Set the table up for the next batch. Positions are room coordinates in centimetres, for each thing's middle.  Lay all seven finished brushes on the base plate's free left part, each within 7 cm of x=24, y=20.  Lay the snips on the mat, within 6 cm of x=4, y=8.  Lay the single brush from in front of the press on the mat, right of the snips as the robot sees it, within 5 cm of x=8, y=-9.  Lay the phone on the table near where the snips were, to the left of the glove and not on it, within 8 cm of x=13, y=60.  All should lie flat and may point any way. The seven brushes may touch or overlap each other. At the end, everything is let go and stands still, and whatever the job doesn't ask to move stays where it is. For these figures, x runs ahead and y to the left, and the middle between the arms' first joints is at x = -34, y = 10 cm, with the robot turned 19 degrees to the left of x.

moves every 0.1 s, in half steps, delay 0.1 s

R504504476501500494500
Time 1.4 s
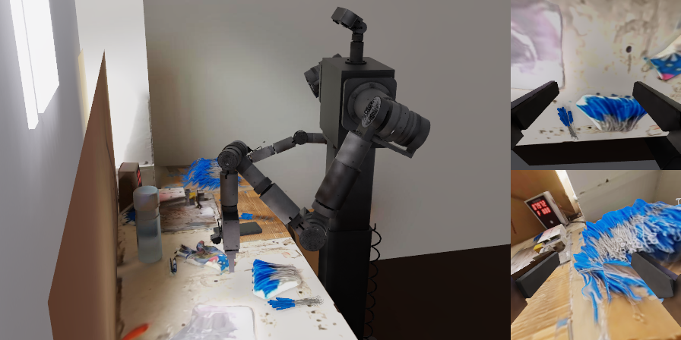C519 R476689804407537493506532595080e626664818 L477688592499600500491500600080e534665590

R504506452501502490500 L500496502
R507506420499502486500 L500496502
R511508399500502480500
R510508384500504474500e470502317
R509506376499504472500e460490316
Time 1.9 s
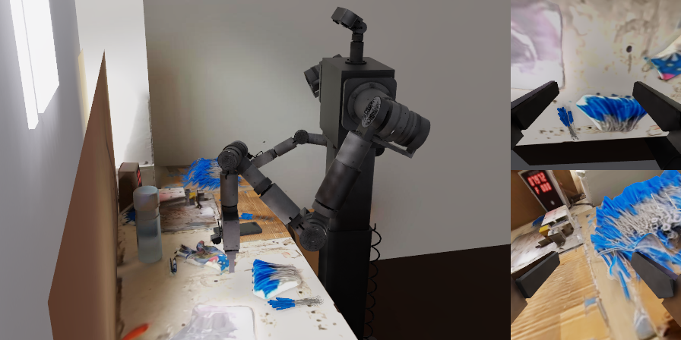C519 R480695784416554495512527596080e622666792 L477688592499600500491500600080e534665590

R509504372497506468500
R511506373497504464500
R510504368498504460495e408508411
R508504368500504458495e372550474
R499498375504502458495
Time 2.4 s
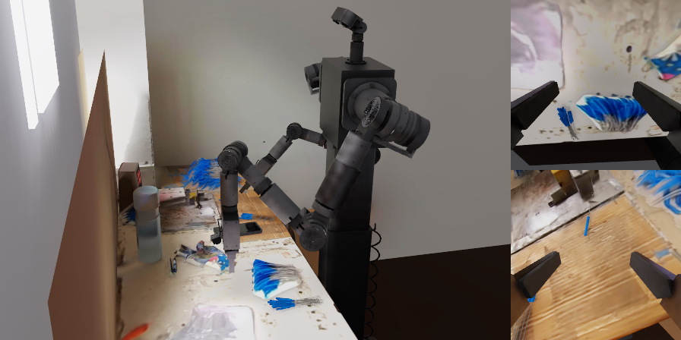C519 R486699754440580498524521595077e606664759 L477688592499600500491500600080e534665590

R499498377504502454500
R497496379502502452495e292522485
R492496387504500452495e294500492
R487496417505500462500
R488494437502500472500
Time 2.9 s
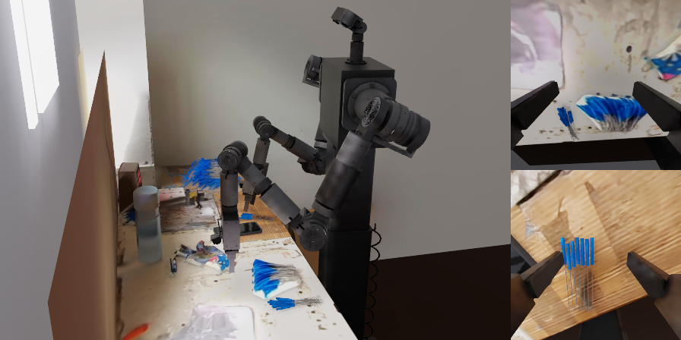C519 R490703725482598502533504594070e564671756 L477688592499600500491500600080e534665590

R495494463499500486500e438486498
R491492491e473496506
R494496503
hold
hold
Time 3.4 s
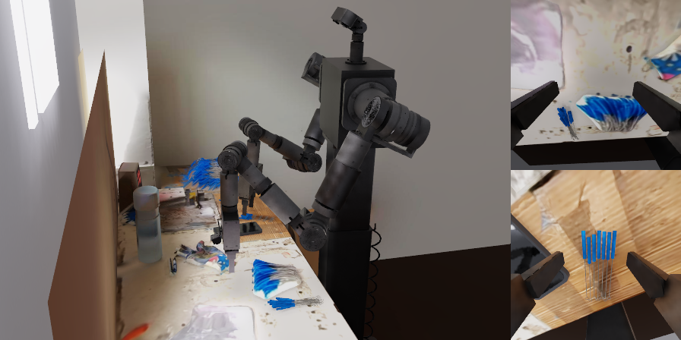C519 R490702718491600502533501594070e551669756 L477688592499600500491500600080e534665590

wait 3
R500514502
R500530504
R503536506e489518535
R503536506e480520544
R495522512
R497508506
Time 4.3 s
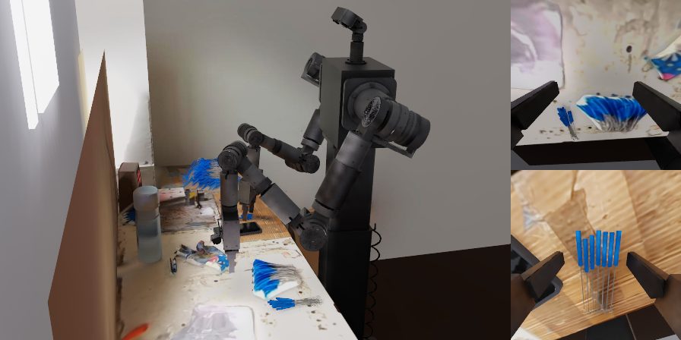C519 R490709719492600502533501594070e550672761 L477688592499600500491500600080e534665590

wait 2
R500502500
R500504500
Re476506522
R502504500e469506529
R500500500500500500500
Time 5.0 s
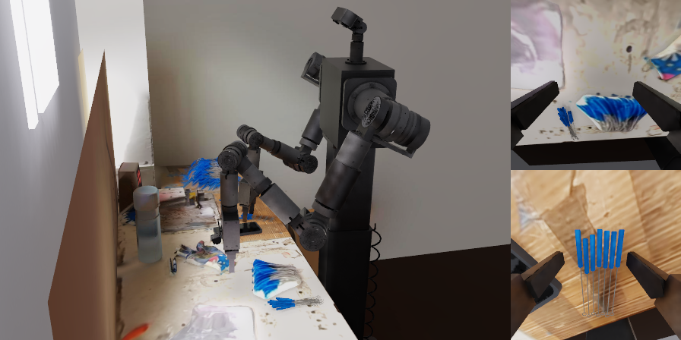C519 R490710718492600501534502594070e548672763 L477688592499600500491500600080e534665590

R500500500
hold
hold
R500500500500500500460
R500500500500500500460
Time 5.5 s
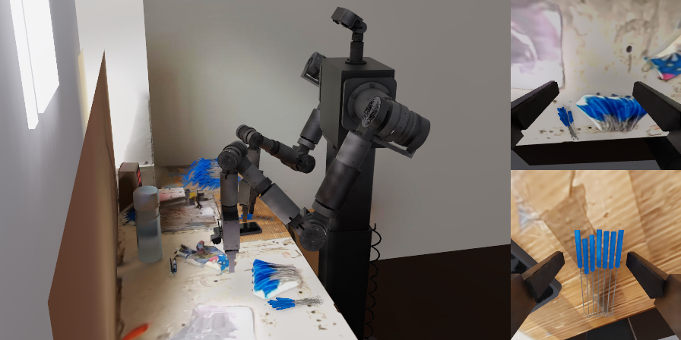C519 R490710718492600501533502594060e546673765 L477688592499600500491500600080e534665590

R500502500500500500478
R500500500500500500494
R500500500500500500494
R500500500500500500494
R500500500500500500504
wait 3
R498474500
R494450501
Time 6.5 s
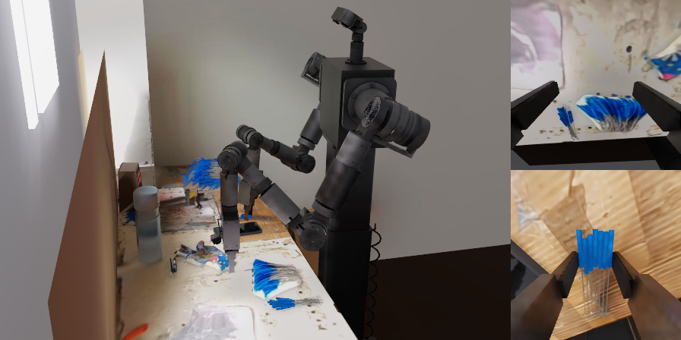C519 R490709719492600501533501594035e544672765 L477688592499600500491500600080e534665590

R448448497500490502500
R408456494502480504500e396464513
R380472495502476504500e381456524
R363486502501474506500
R363490500502474504500
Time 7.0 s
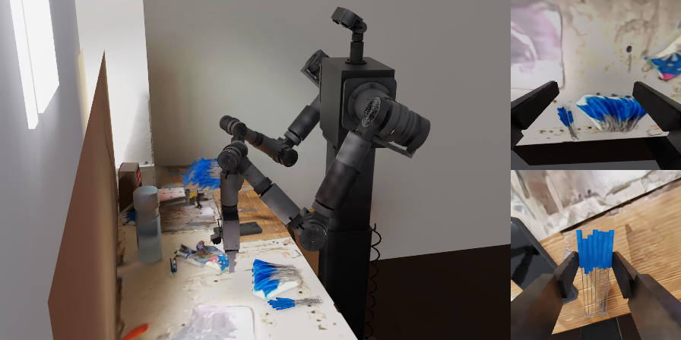C519 R472700717491600500518501598035e526664766 L477688592499600500491500600080e534665590

R366490498502474502500
R366490498502474504500
R366490498502474504500e413416504
R390506500502478502500e432426502
R411522504502484502500
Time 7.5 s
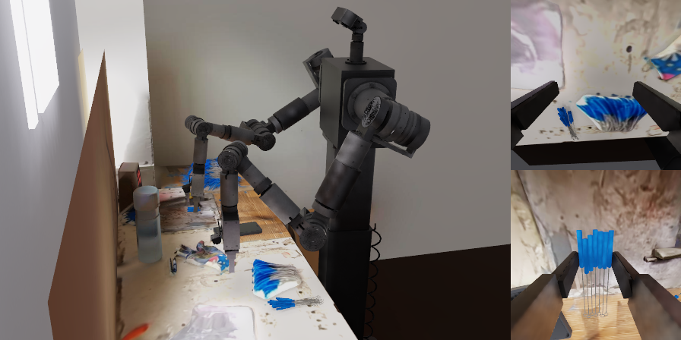C519 R439700716488599498493501600035e506648767 L477688592499600500491500600080e534665590

R454538502502492500500
R484540501
R500526498
R502508500
hold
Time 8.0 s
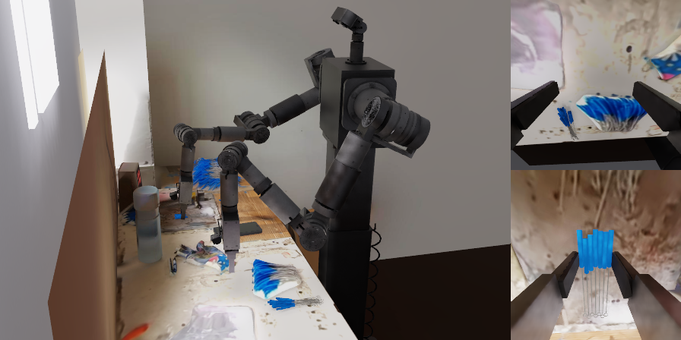C519 R429708717488599498488500599035e500641766 L477688592499600500491500600080e534665590

hold
hold
R500498500500500500514
R500496500500500500514
R500496500500500500506
hold
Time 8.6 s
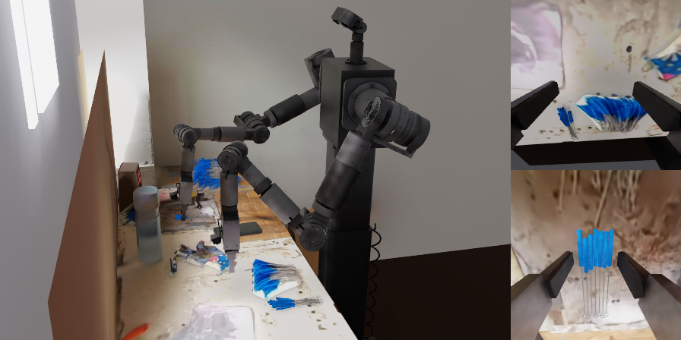C519 R429708717488599498488500599049e501642767 L477688592499600500491500600080e534665590

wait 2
R509480507
R519460512
R547466532
R574480551
R588496570500508500500
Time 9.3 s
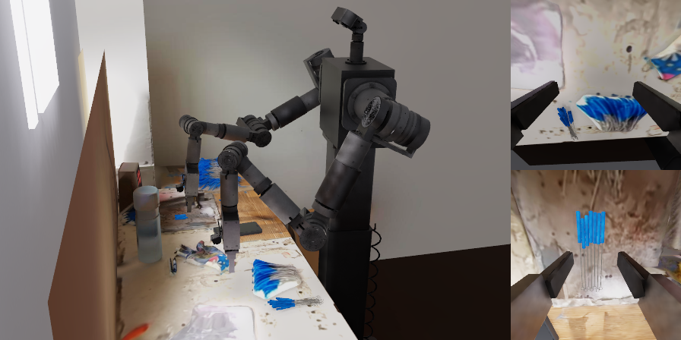C519 R439700722488599498487500599049e505650772 L477688592499600500491500600080e534665590

R589500578500516500500
R584506588498532498492
R578510595498544498492
R568514594500548498491
R560518590500550496493
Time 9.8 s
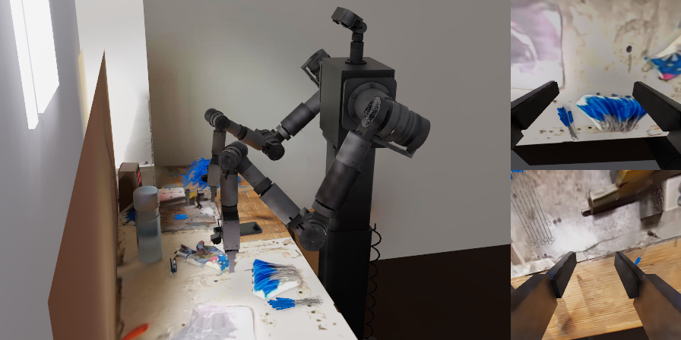C519 R460700744489599501518501598039e519666784 L477688592499600500491500600080e534665590

R546516570500542496493
R535512553500532498495
R518506528498516500500
R505502509
hold
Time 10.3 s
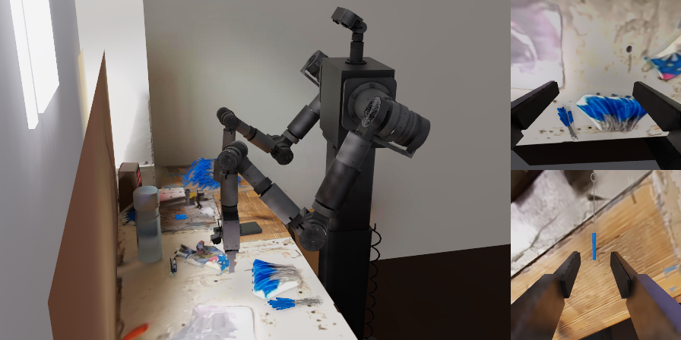C519 R467702755491600503541501591033e527672790 L477688592499600500491500600080e534665590

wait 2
R496514502
R492526501
R494532501
R494532499
R496518500
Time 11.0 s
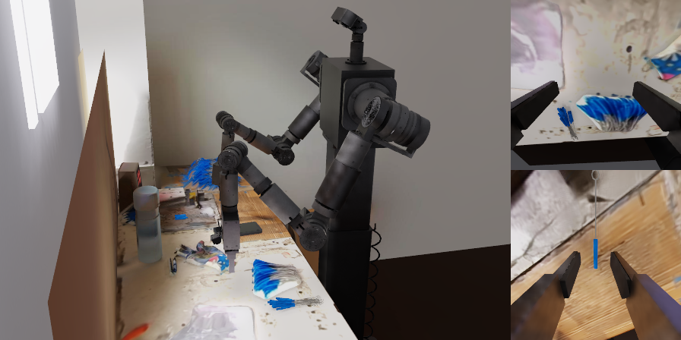C519 R466707755491600503541501591033e528673790 L477688592499600500491500600080e534665590

R500506500
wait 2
R500502500
R500504500
hold
R500502502
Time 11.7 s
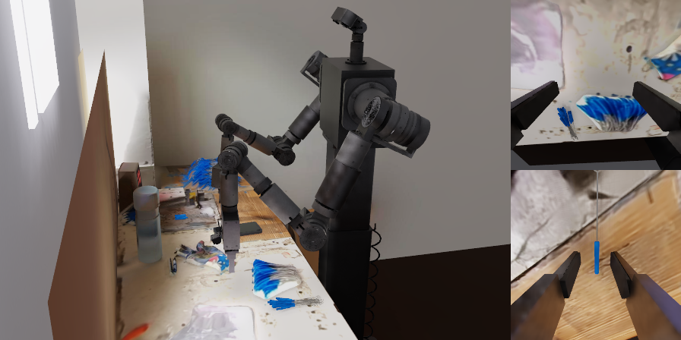C519 R465709755491600503541501591033e529673790 L477688592499600500491500600080e534665590

R500504502
hold
R500504500
R500504500
hold
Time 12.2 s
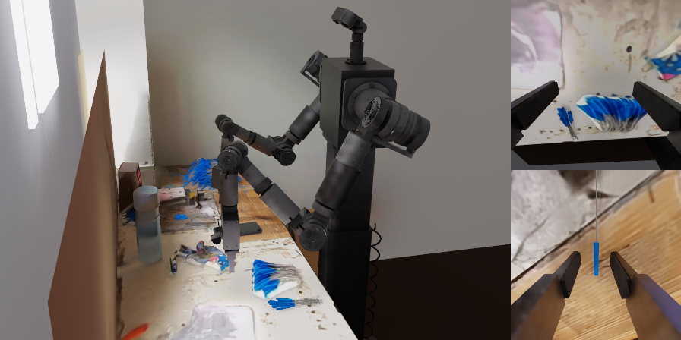C519 R465710755491600503541501591033e529673791 L477688592499600500491500600080e534665590

R500504500
R500504500
R500500500
hold
R500498500
R502498500
hold
R500498500500500500467
R498500500500500500467
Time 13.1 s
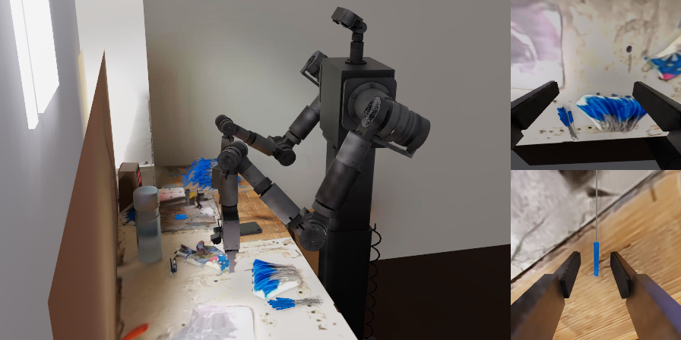C519 R466710755491600503541501591014e529673791 L477688592499600500491500600080e534665590

R498500500500500500486
hold
hold
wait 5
R502478500
R502456502
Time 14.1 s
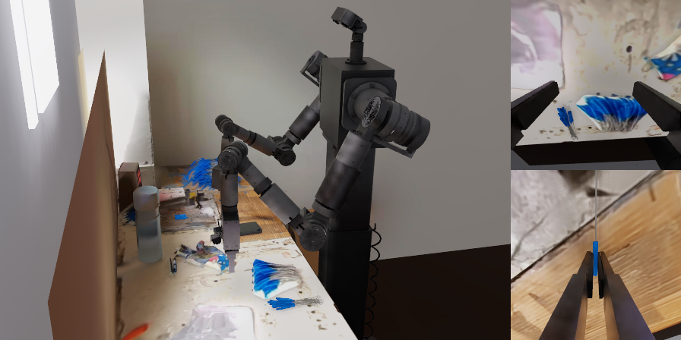C519 R466709756492600503541500591004e529674791 L477688592499600500491500600080e534665590

R527450516500490500496
R553454533498482498496
R578478551498478496496
R591496560498474496496
R597506563501474494496
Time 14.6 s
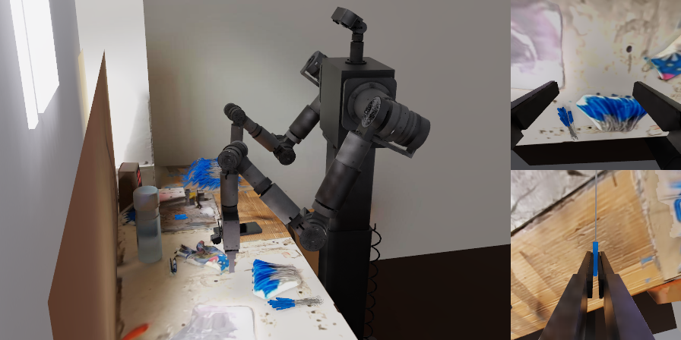C519 R481699764494600500524501597004e533675799 L477688592499600500491500600080e534665590

R597506563501474494496
R574524549500480496496
R551544537500486496496
R530548521500492496496
R513546511
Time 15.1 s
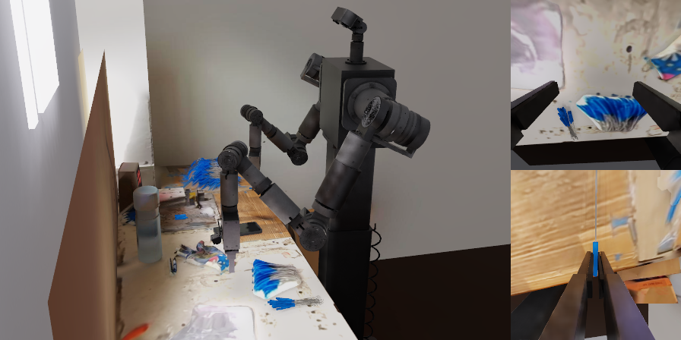C519 R497705774498600499508501600004e545680811 L477688592499600500491500600080e534665590

R504526504
R504508502
hold
hold
R502498500500500500514
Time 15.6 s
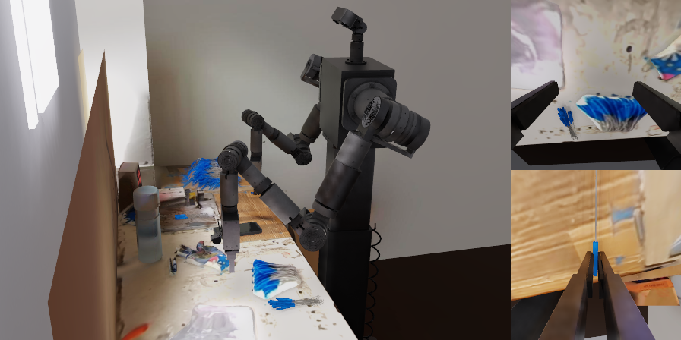C519 R498709775498600499508501600004e549681813 L477688592499600500491500600080e534665590

R502496500500500500514
R500498500500500500506
hold
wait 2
R496472502 L485504511504512504500
R494446503 L472508520505524507500
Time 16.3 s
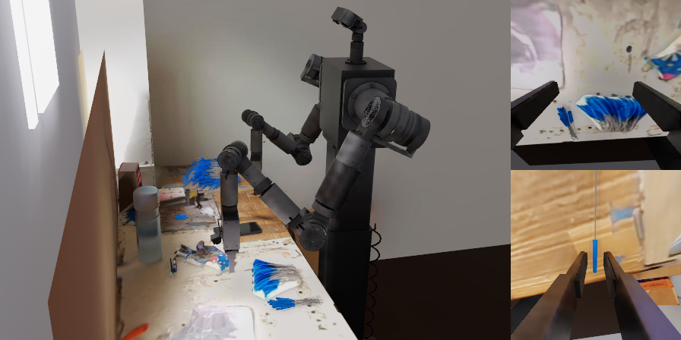C519 R498708775499600500508500600018e547680813 L476688592499600500493500600080e534665590

R469422513499498506500 L457514528507538511493
R450410524499496508500 L447516533511550513493
R447422527499496508500 L440518537511554515491
R452440526499498506500e429464528 L436518538513556515493
R472470516e457476530 L438520539513556515492e487480465
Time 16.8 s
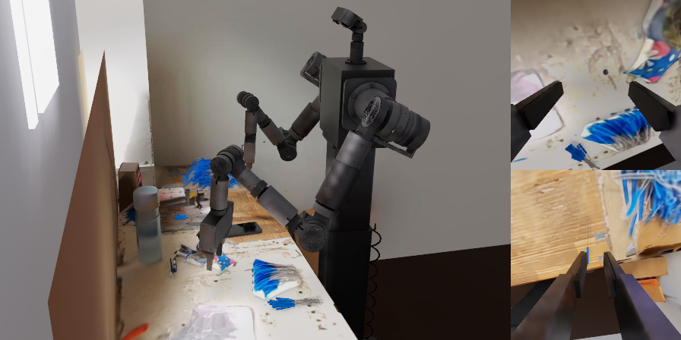C519 R490690779496600499505501600018e533675812 L463692602489599513536492593070e533663586

R487490509 L436520536513556515494e483476466
L436520536511556515492
L434518538511556515493
Re492492521 L436518540513556515492
Re490490527 L434516538513556515493
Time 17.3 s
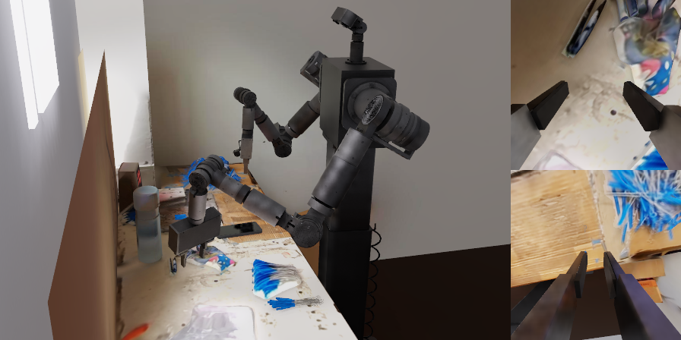C519 R488687781495600499505501600018e528672816 L446697614487594532581491558057e527656580

R497500506 L436516536513554515492
L438514537511550515494
L451510530509538511495
Re487488529 L464504525507530509500
Re488488527 L481500512504516504500
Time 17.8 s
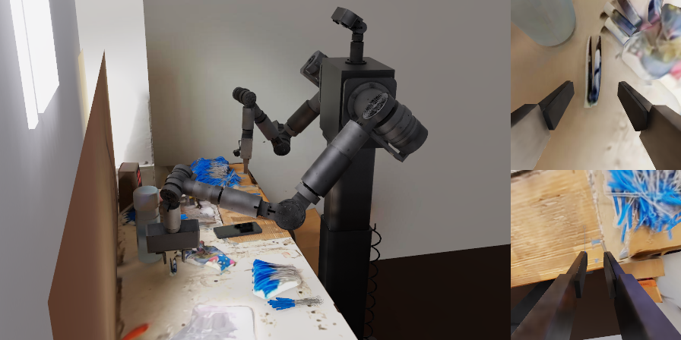C519 R488687781495600499505501600018e527671819 L432702623493589546599499516047e516645581

R497500506 L494498503
hold
hold
hold
hold
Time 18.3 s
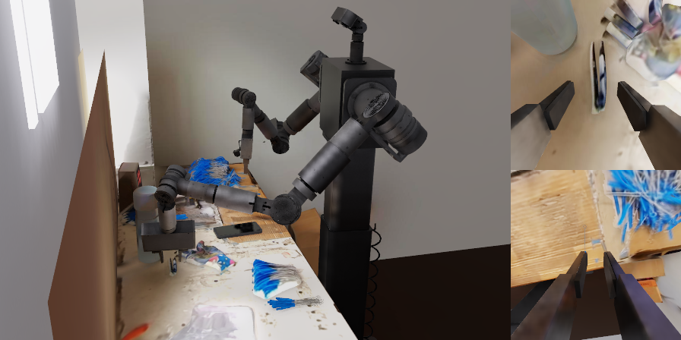C519 R488687781495600499505501600018e525670822 L430702624494588547599500512046e513642582

hold
hold
hold
L503512514500498500500
L507524531500496500500
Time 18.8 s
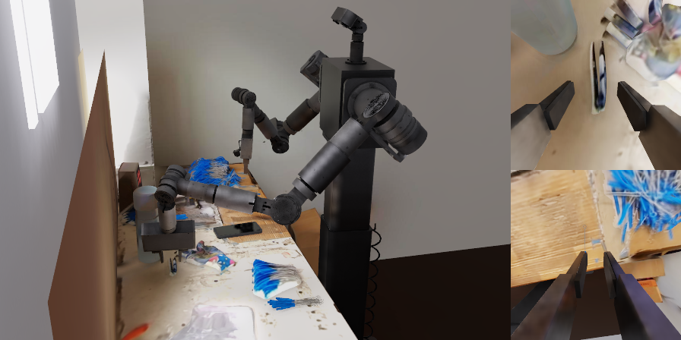C519 R488687781495600499505501600018e525670822 L430702624494588547599500513046e514642583

L508534525
L505540510
L502524502
L502508500
hold
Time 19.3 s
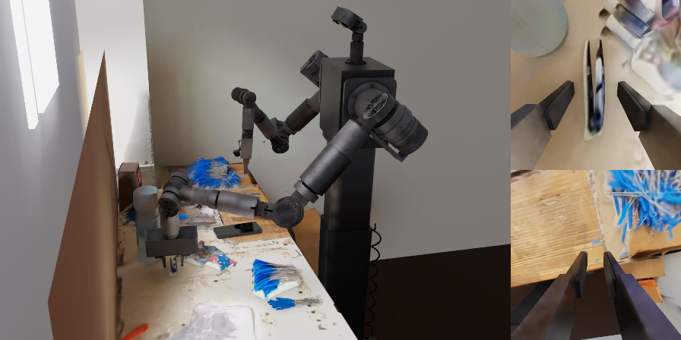C519 R488687781495600499505501600018e525670822 L431708628493588547599500514046e515645585

hold
L500502500
L500504500
hold
L500502500
L500504500
L500506500
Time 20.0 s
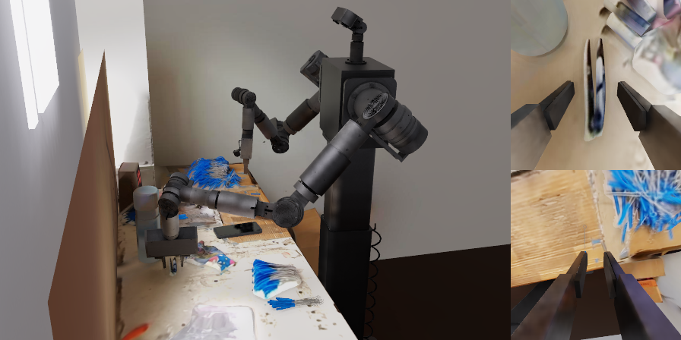C519 R488687781495600499505501600018e525670822 L431709628493588547599500514046e515645585

L500506500
hold
L500504500
L500504500
L500500500
hold
L500500500
L502498498
hold
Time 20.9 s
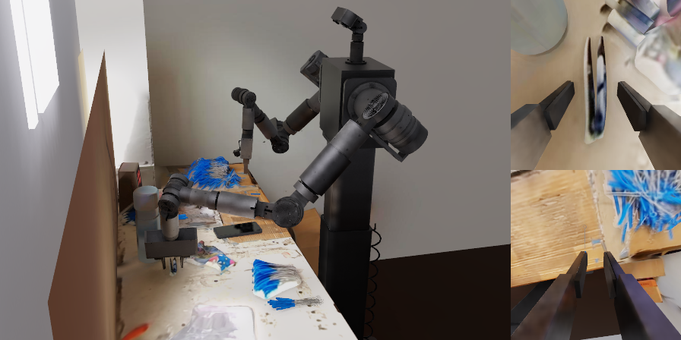C519 R488687781495600499505501600018e525670822 L431709628493588547599500514046e515645585

hold
hold
hold
L500500500500500500464
L500500502500500500464
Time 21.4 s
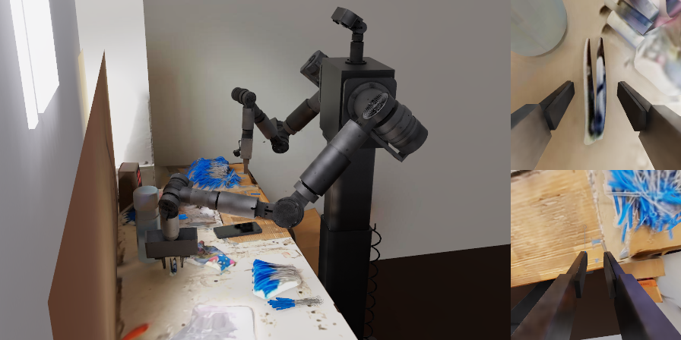C519 R488687781495600499505501600018e525670822 L431709628493588547599501514037e515645585

L500500500500500500482
L500500500500500500492
L500500500500500500492
L500500500500500500492
hold
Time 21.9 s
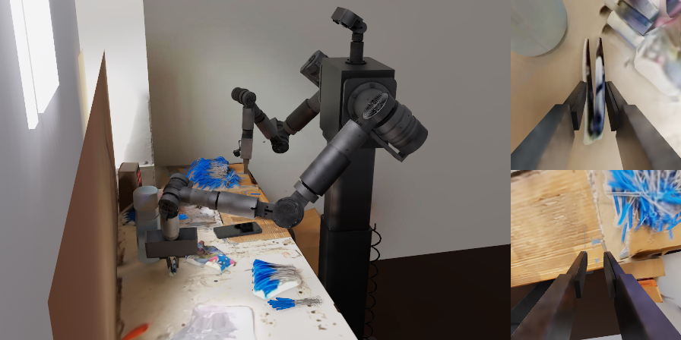C519 R488687781495600499505501600018e525670822 L431709628493588547599501514019e516646585

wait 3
L500474502
L502448502
L530438521
L559436539
L587462558
L600484569
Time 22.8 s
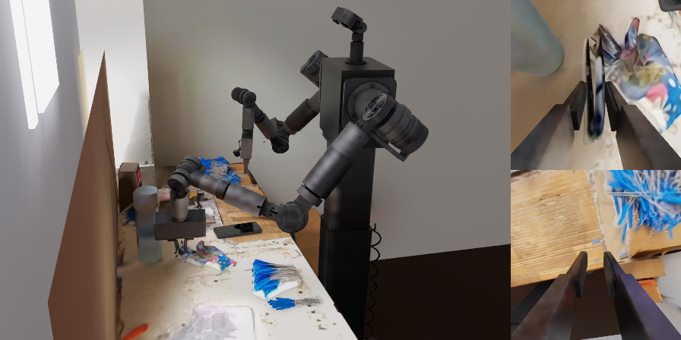C519 R488687781495600499505501600018e525670822 L439696634493588547599500514019e519650585

L599498585
L590500598
L579502609
L570502617
L559504622502500500490
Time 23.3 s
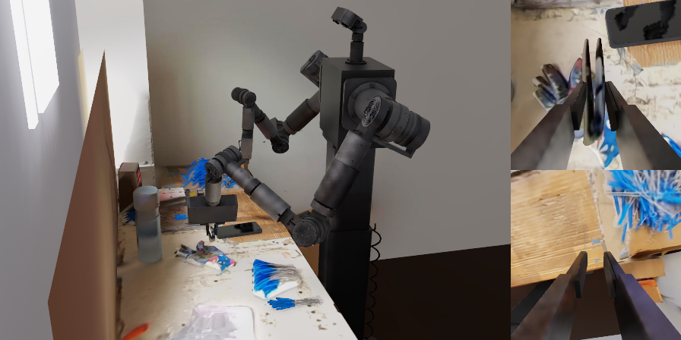C519 R488687781495600499505501600018e525670822 L463695660493588547599501515019e531664595

L553506625
L551506627
L549506629502500498490
L547506629
L547506629e495494554
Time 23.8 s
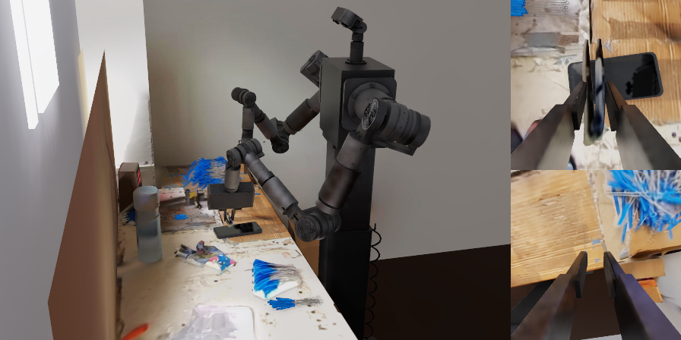C519 R488687781495600499505501600018e525670822 L474696688492588547599500516018e535668612

L547504627500500500490e490488547
L544506618
L543506624
L545508625502500498490
L538526596e508492549
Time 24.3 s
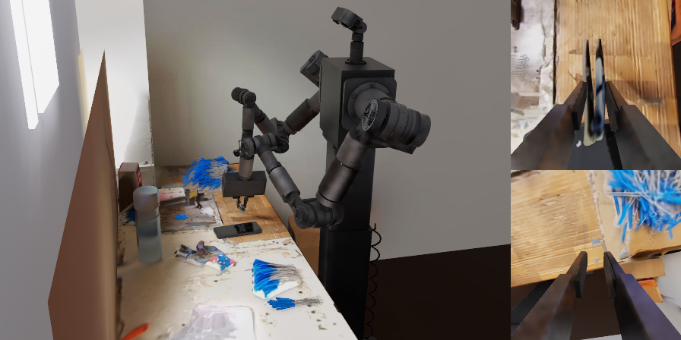C519 R488687781495600499505501600018e525670822 L484698720491588547598500517018e535667628

L528544567e508498527
L511552529
L505548510
L502528500
L502510498
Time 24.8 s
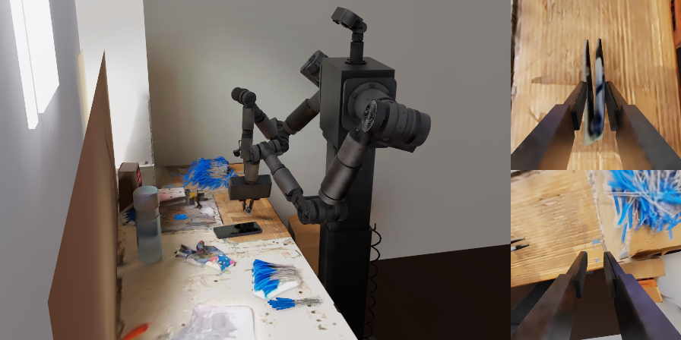C519 R488687781495600499505501600018e525670822 L489708732492587548599500517018e538667634

hold
hold
L500498500498500500516
L500496500498500500516
L500496500500500502507
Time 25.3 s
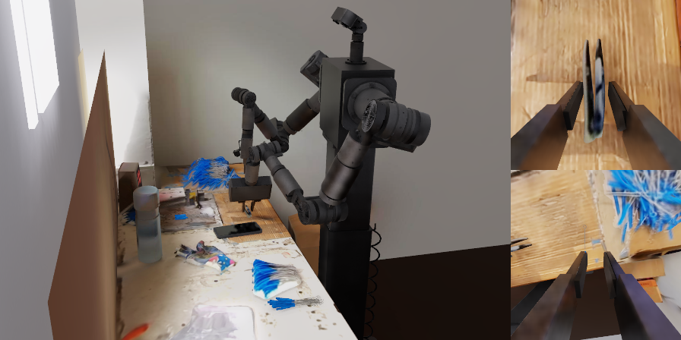C519 R488687781495600499505501600018e525670822 L489709732492588547599499517030e538667634

hold
hold
hold
hold
L500474500
L500448500
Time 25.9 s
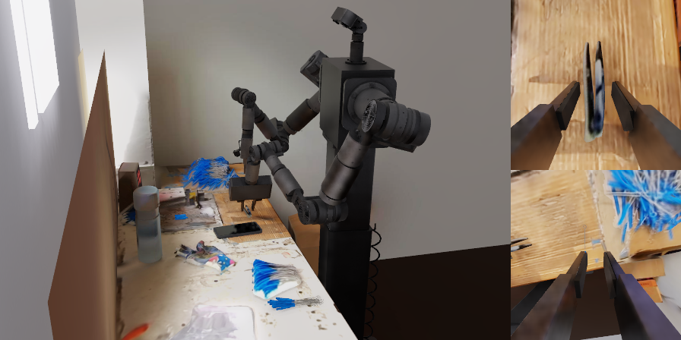C519 R488687781495600499505501600018e525670822 L489707731492588546598500517034e538667635

L483444482500480496500
L471450463499460494500
L464476449495448493500
L461496444495442491500e503504494
L461504440495440490500e499502492
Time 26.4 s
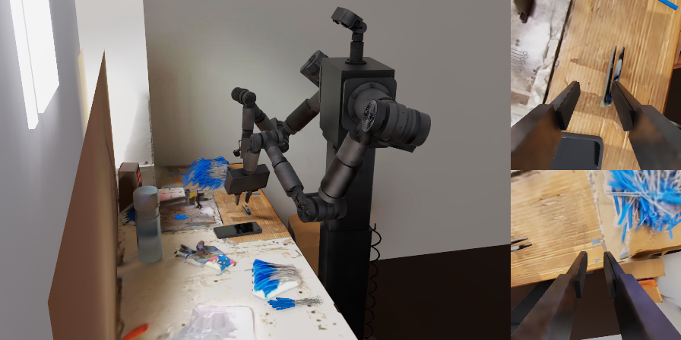C519 R488687781495600499505501600018e525670822 L483698723482590540588496547034e538666636

L460506434493440491500
L459504438495438491500
L461504440495440490500e488492501
L461506440495440490506e474484496
L456502434493440491506
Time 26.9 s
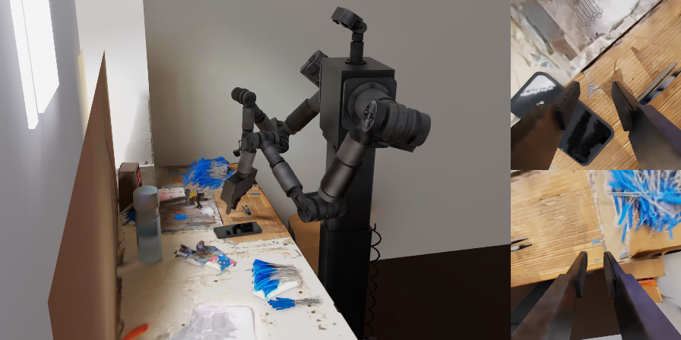C519 R488687781495600499505501600018e525670822 L472699707473594522546493588036e537665637

L458504436493440489500
L459502440493438489500e462472497
L459502440493442491500e455468488
L457500440493446493500
L466500451495456493500
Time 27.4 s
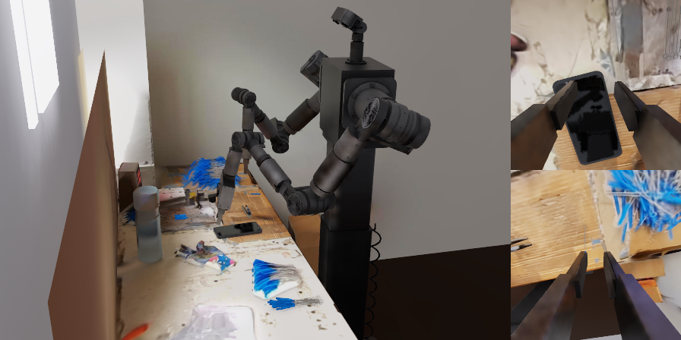C519 R488687781495600499505501600018e525670822 L461702687477597498485498599039e529659636

L475500466496468496500e465474487
L485498483498484498500e475484486
L491498489
hold
hold
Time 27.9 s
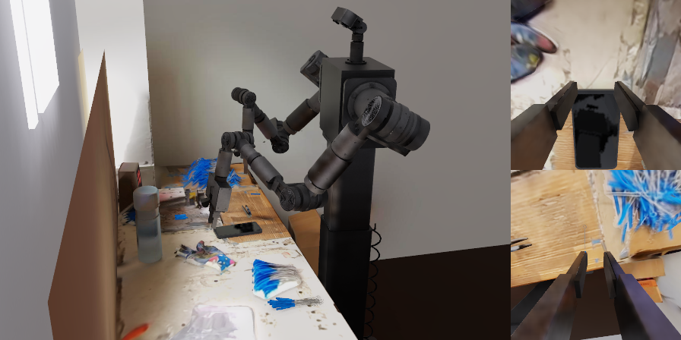C519 R488687781495600499505501600018e525670822 L457701683479598494471500596039e524656634

hold
L496514500
L492528497
L492534495e486496475
L490534495e483494470
L489518489
L496506496
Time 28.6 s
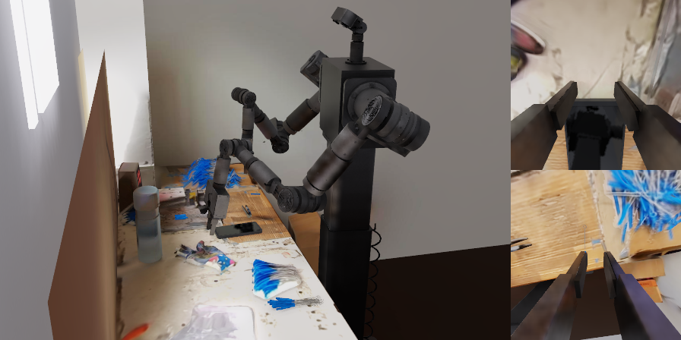C519 R488687781495600499505501600018e525670822 L456708683479598494472500596039e523655631

hold
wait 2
L500502498
L500504500
hold
L500502500e489494487
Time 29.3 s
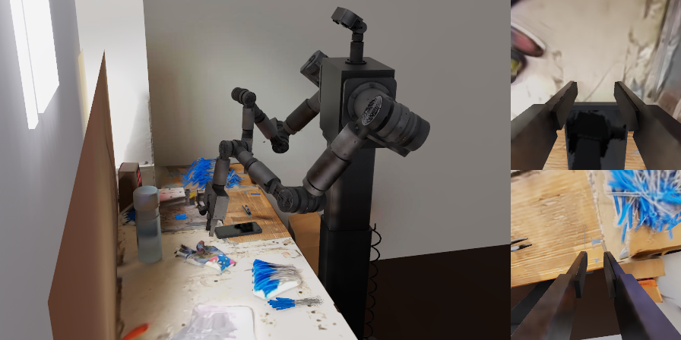C519 R488687781495600499505501600018e525670822 L455709682479598494472500596039e522655630

L502504500e489494485
L497504494
L498504498
hold
L500504500
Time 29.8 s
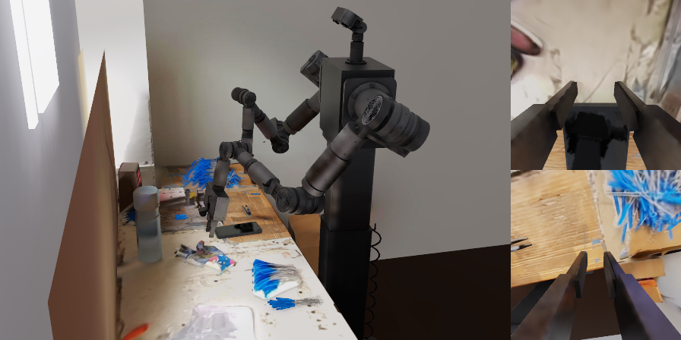C519 R488687781495600499505501600018e525670822 L455710682479598494471500596039e521655629

L500506500
L500506500
L500506498
L502504498e495496491
L502504500e493496491
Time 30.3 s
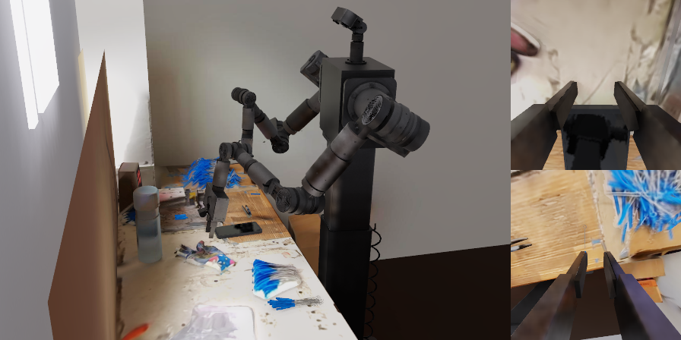C519 R488687781495600499505501600018e525670822 L455710682479598494471500596039e521655628

L498504498
L500500500
L500500500
L500500498
L502498498
hold
L514500503
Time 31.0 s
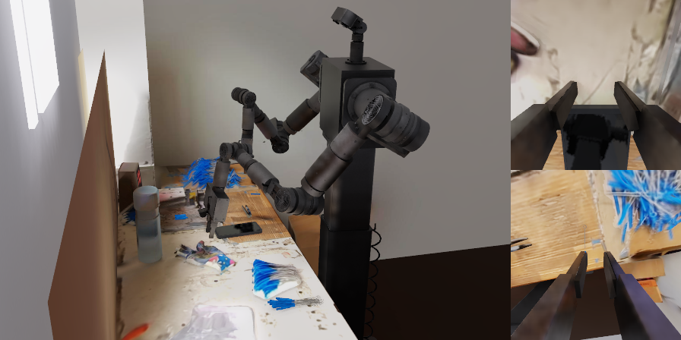C519 R488687781495600499505501600018e525670822 L455710683479598494472500596039e521655628

L525500508
L537502513
L545502514
L549502514
L549502516
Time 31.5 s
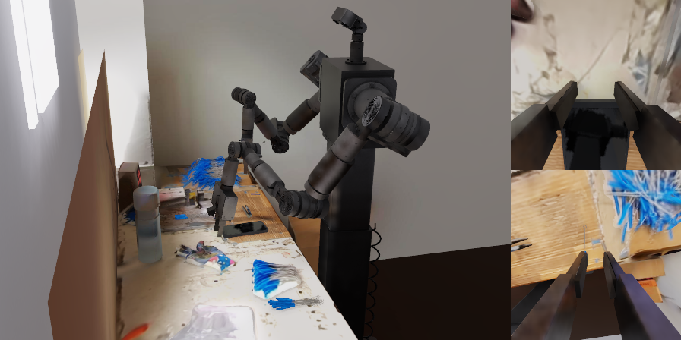C519 R488687781495600499505501600018e525670822 L463710685479598494471500596039e524658628

L549502516
L549502514
L549502514e539526518
L551502517e542526522
L554504521
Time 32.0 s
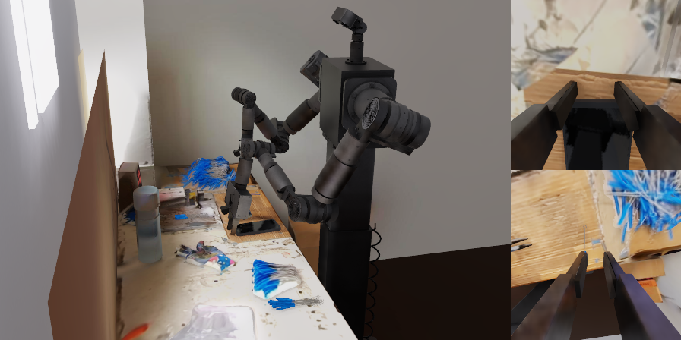C519 R488687781495600499505501600018e525670822 L475710688478597493471500596039e531663630

L551502517
L549502516
L549502516
L549502516e542520522
L549502516e546520524
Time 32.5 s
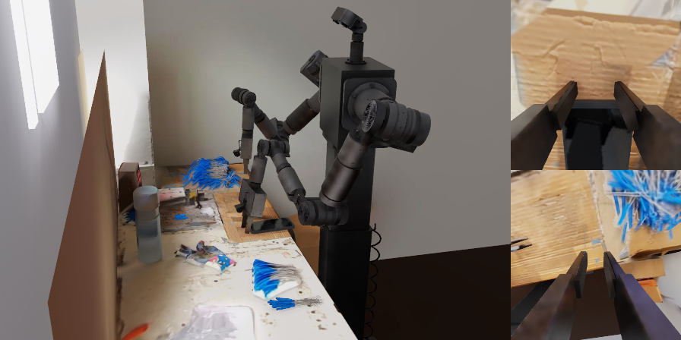C519 R488687781495600499505501600018e525670822 L487710692479597493471500596039e538667633

L533502513
L512502505
hold
hold
L498476500500506502500
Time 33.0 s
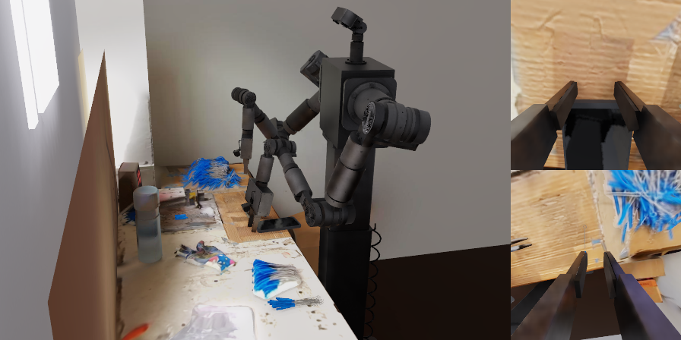C519 R488687781495600499505501600018e525670822 L492710693479597494471500596039e544670636

L494452499499512506500
L493462505503532514500
L497482512504550522500
L507498509502554524500e597548497
L515502511502556522500
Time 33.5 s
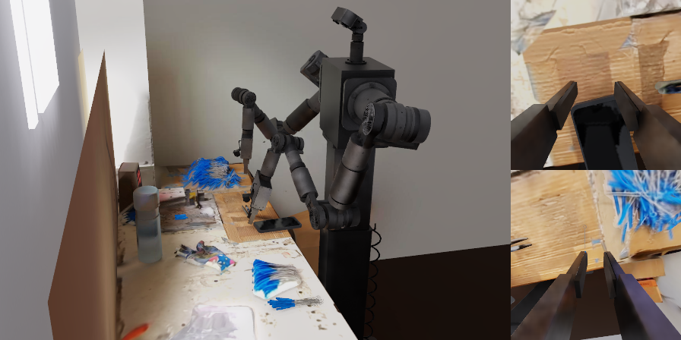C519 R488687781495600499505501600018e525670822 L491702695466594503501498600039e549673634

L517502514504558522500
L513502509504558524500
L511502507504556526500
L510500505503554528500
L512502501511548533500
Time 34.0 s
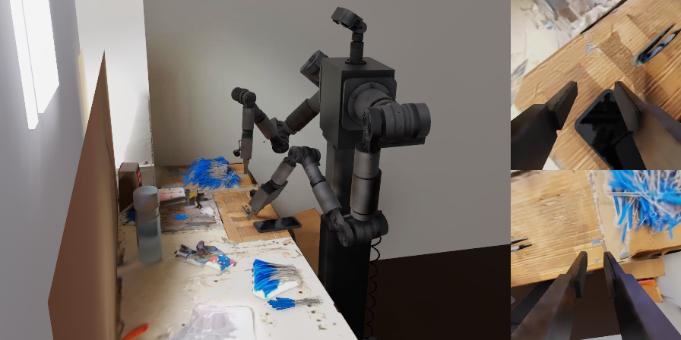C519 R488687781495600499505501600018e525670822 L493700700451581532558503582039e570682620

L510502497519546538500
L517508489521542540500
L520508484520540544500e584496367
L550512482514538545505e610488387
L576510483514534545505
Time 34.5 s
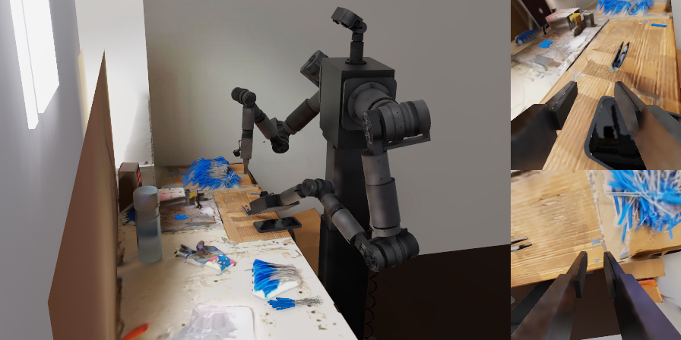C519 R488687781495600499505501600018e525670822 L497697702443548567581519555043e588682590

L608510484506532549500
L628512481500528550500
L636512484498528548500
L628514479496526550500
L591522470487518553500e618456503
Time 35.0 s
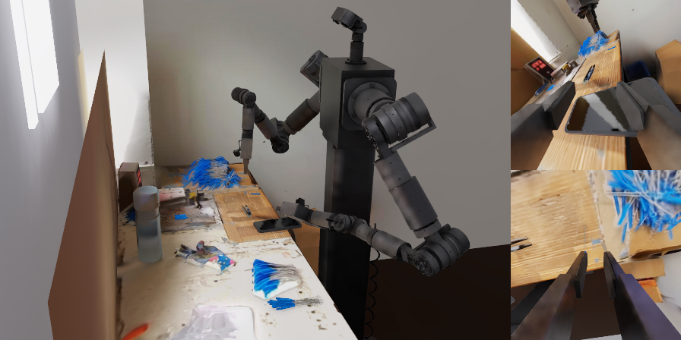C519 R488687781495600499505501600018e525670822 L524695699448519583576555535044e614675574

L558532461481510557500
L536532461479506558500
L528534460477504556500
L514534473477504556500e536492543
L505538484477502556500e518504548
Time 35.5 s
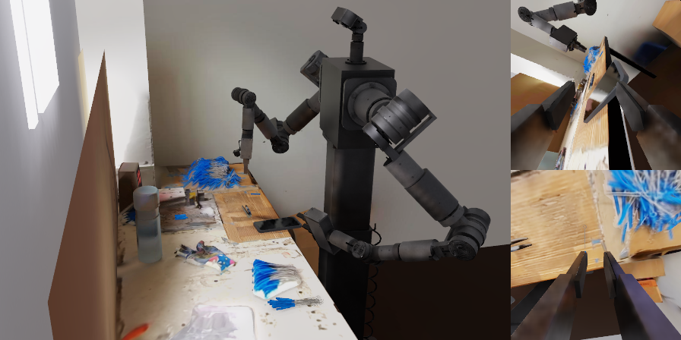C519 R488687781495600499505501600018e525670822 L538702690450506587531594512044e636668583

L491538505481502551500
L482538522484500545500
L471522538490498525494
L466506545498498504494
L474496540502500500494
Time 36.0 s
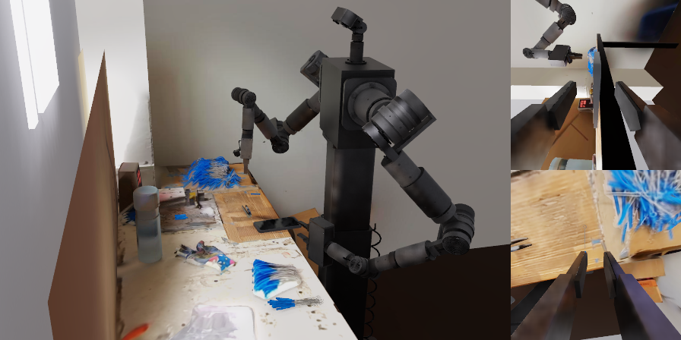C519 R488687781495600499505501600018e525670822 L535709695450500587501600500040e636671594

L481496528
L491498515
L495500506
L500500500
hold
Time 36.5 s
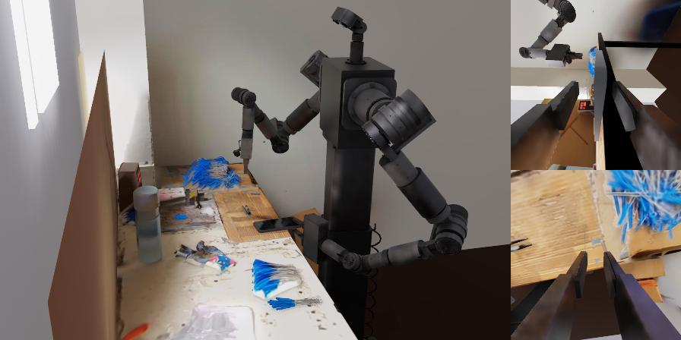C519 R488687781495600499505501600018e525670822 L532709699450500587500600501036e633673598

hold
L500502500500500500464
L500504500500500500464
L500502500500500500484
L500500500498500500492
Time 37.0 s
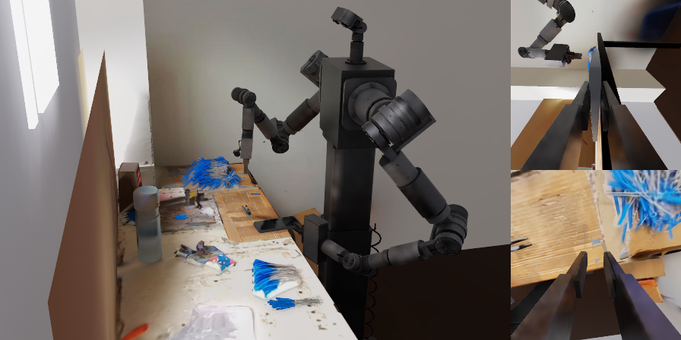C519 R488687781495600499505501600018e525670822 L532710700450500587501600500009e633673598

L500500500500500500492
L500500500500500502492
hold
hold
hold
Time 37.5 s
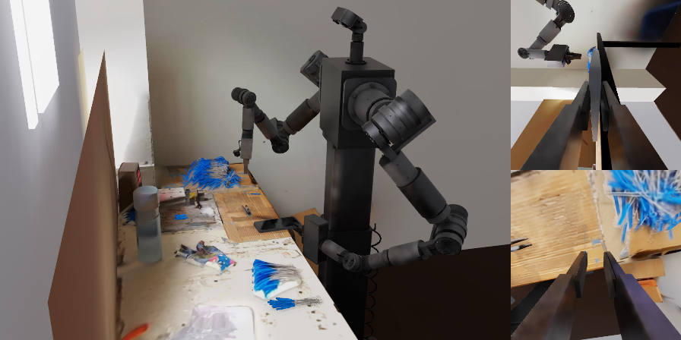C519 R488687781495600499505501600018e525670822 L532710700450500587500600500009e632673597

hold
L500478500
L500456500
L486434497492502497492
L470424493484502495492
L461410488478502498492
L457410486476502498492
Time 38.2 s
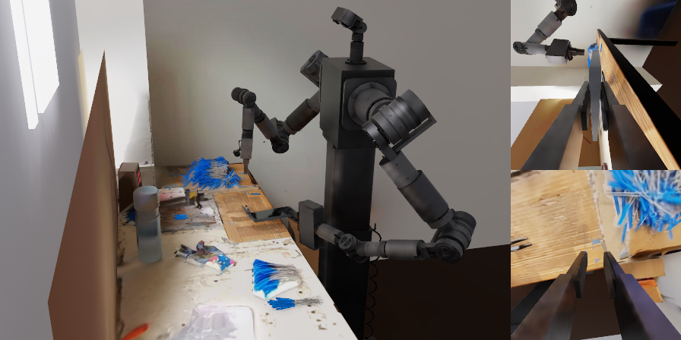C519 R488687781495600499505501600018e525670822 L526696699449510585506600492009e625672584

L446428457478506502492
L434452428480508502492
L422478405484504503492e379424391
L421490397488502503492e441424414
L417498390488500501492
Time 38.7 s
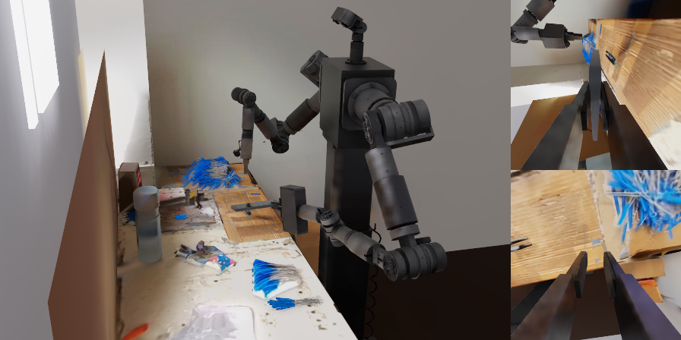C519 R488687781495600499505501600018e525670822 L508684681451525584509597476009e582660545

L417498390488500501492
L417500390488500501492
L417500390490500499492
L416498388490498499492
L416498388488498501492
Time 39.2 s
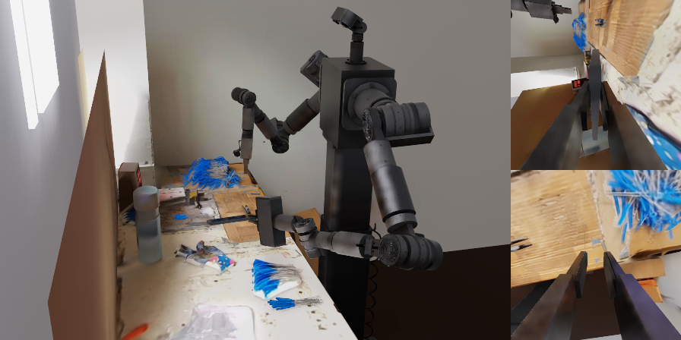C519 R488687781495600499505501600018e525670822 L490683656452532582510595469009e575644531

L417496390490500501492
L415496390490500499492
L415496390490498499492
L415494390490498501492
L415496392490498499492
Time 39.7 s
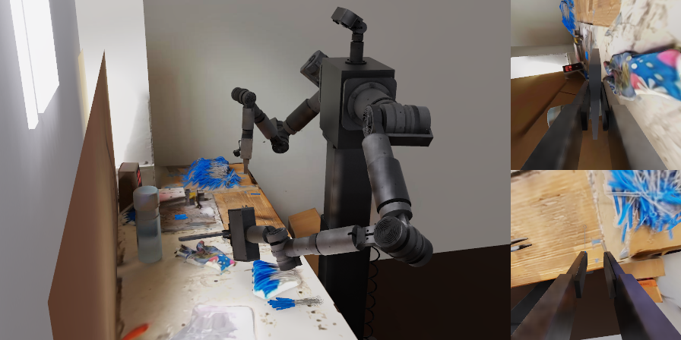C519 R488687781495600499505501600018e525670822 L468684626453540579512591461009e568631525

L415494392490498499492
L420510405486500499492
L425530417482500498492
L451554461482500498492
L474570498482498496492
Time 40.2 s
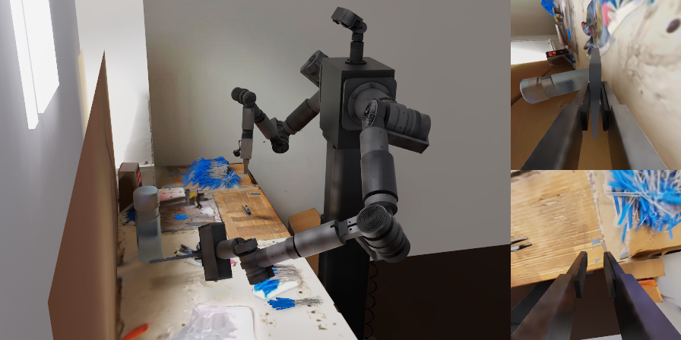C519 R488687781495600499505501600018e525670822 L451689604454550573515586451009e560625525

L493564511488500497492
L497546508
L500524504
L500508502
hold
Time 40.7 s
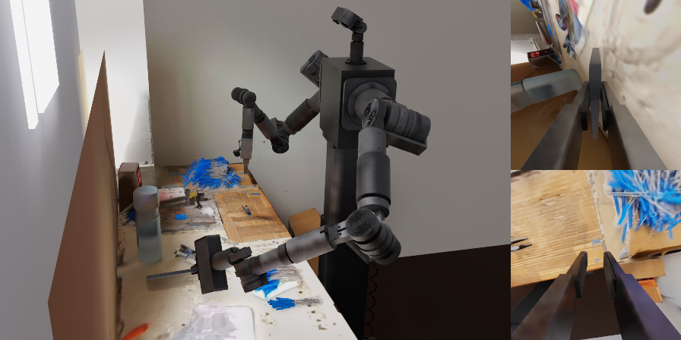C519 R488687781495600499505501600018e525670822 L449701605455556570516582445009e555629528

hold
hold
L500500502498500500514
L500498504498500500508
L500496504500500500507
L498498502
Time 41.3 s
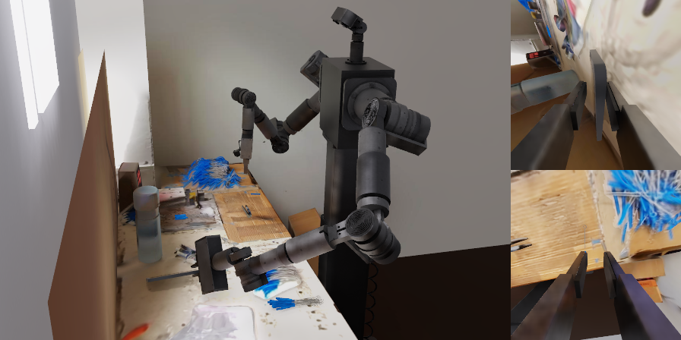C519 R488687781495600499505501600018e525670822 L450701606455556570516581444020e555629528

L500500500498500500509
L500502500498500500508
L500502500498500498511
L500504500496500498509
L500504500496500500512e502506504
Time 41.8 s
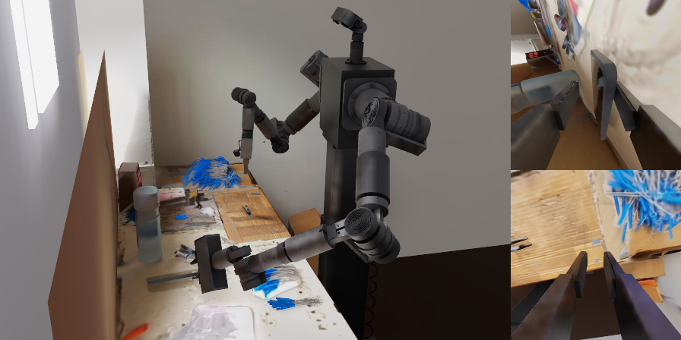C519 R488687781495600499505501600018e525670822 L449701606456557569516581444037e554628528

L500504500496500500510e502510504
L498506502498500500511
L500506504498500498508
L500506502496500498507
L500504502
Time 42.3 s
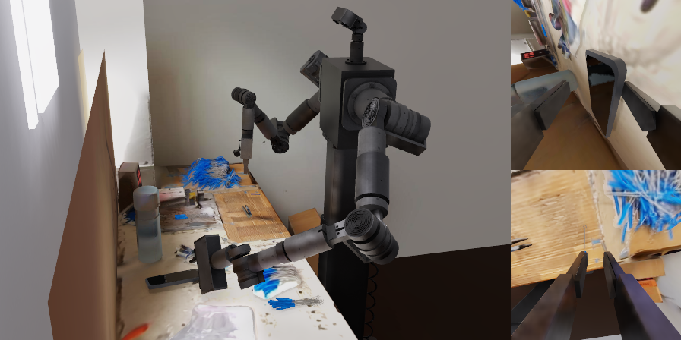C519 R488687781495600499505501600018e525670822 L449703606456559567517579441057e554629528

L500500496
L503500490
L506502482e514508499
L506502478e516508497
L506502476
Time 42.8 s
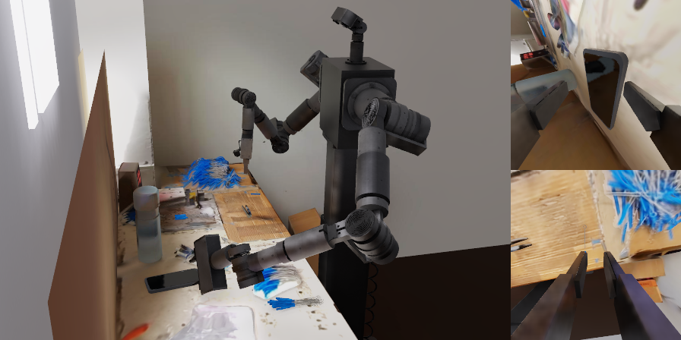C519 R488687781495600499505501600018e525670822 L449702604456560567516579440060e555628528

L508502475
L508490477
L506480480
L503462488
L500450496
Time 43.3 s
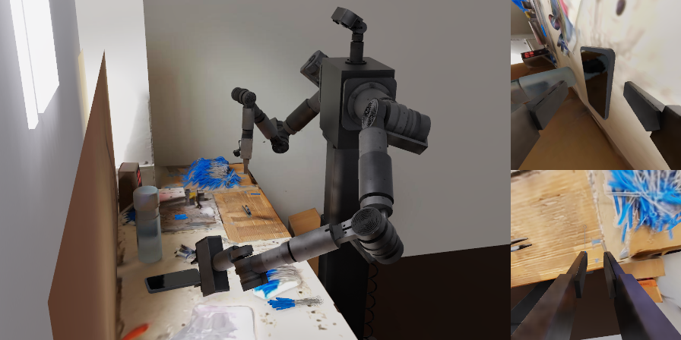C519 R488687781495600499505501600018e525670822 L451699599456560567517579441060e558626526

L498442504
L497442510
L495456512
L495470510
L497486506
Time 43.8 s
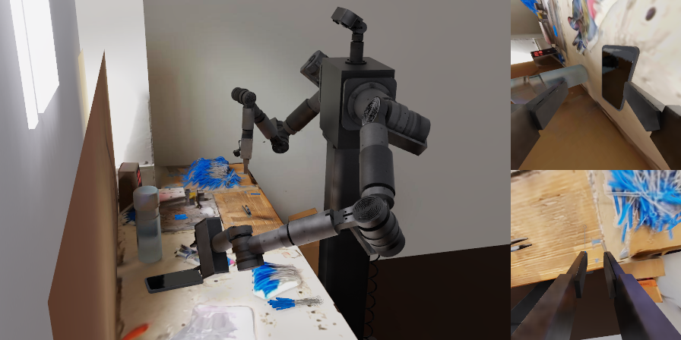C519 R488687781495600499505501600018e525670822 L451687601456560567517579441060e557619523

L500496502
hold
hold
hold
hold
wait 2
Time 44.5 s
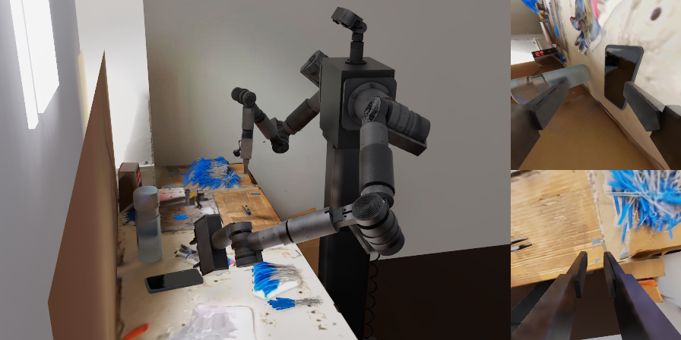C519 R488687781495600499505501600018e525670822 L451685601456560567517579441060e557617523

hold
hold
hold
hold
hold
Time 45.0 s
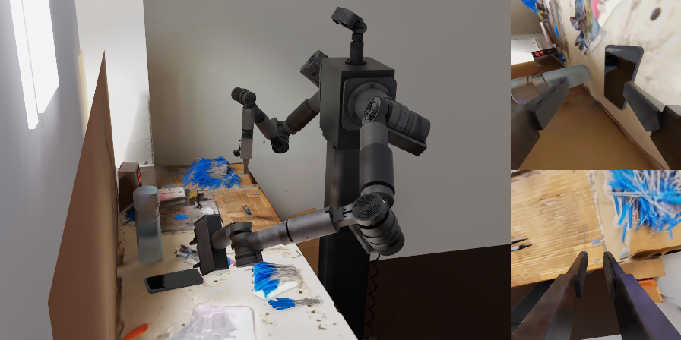C519 R488687781495600499505501600018e525670822 L451685601456560567517579441060e557617523

hold
hold
hold
hold
hold
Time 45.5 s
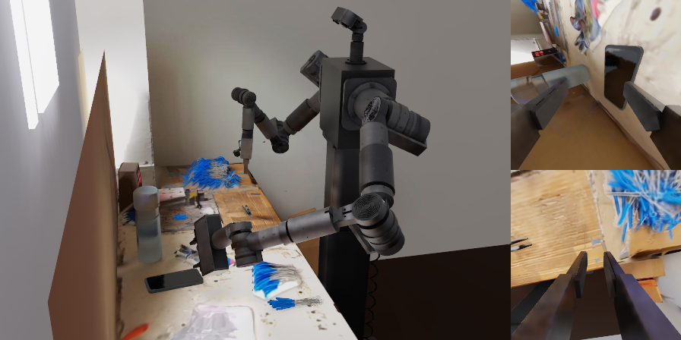C519 R488687781495600499505501600018e525670822 L451685601456560567517579441060e557617523

done
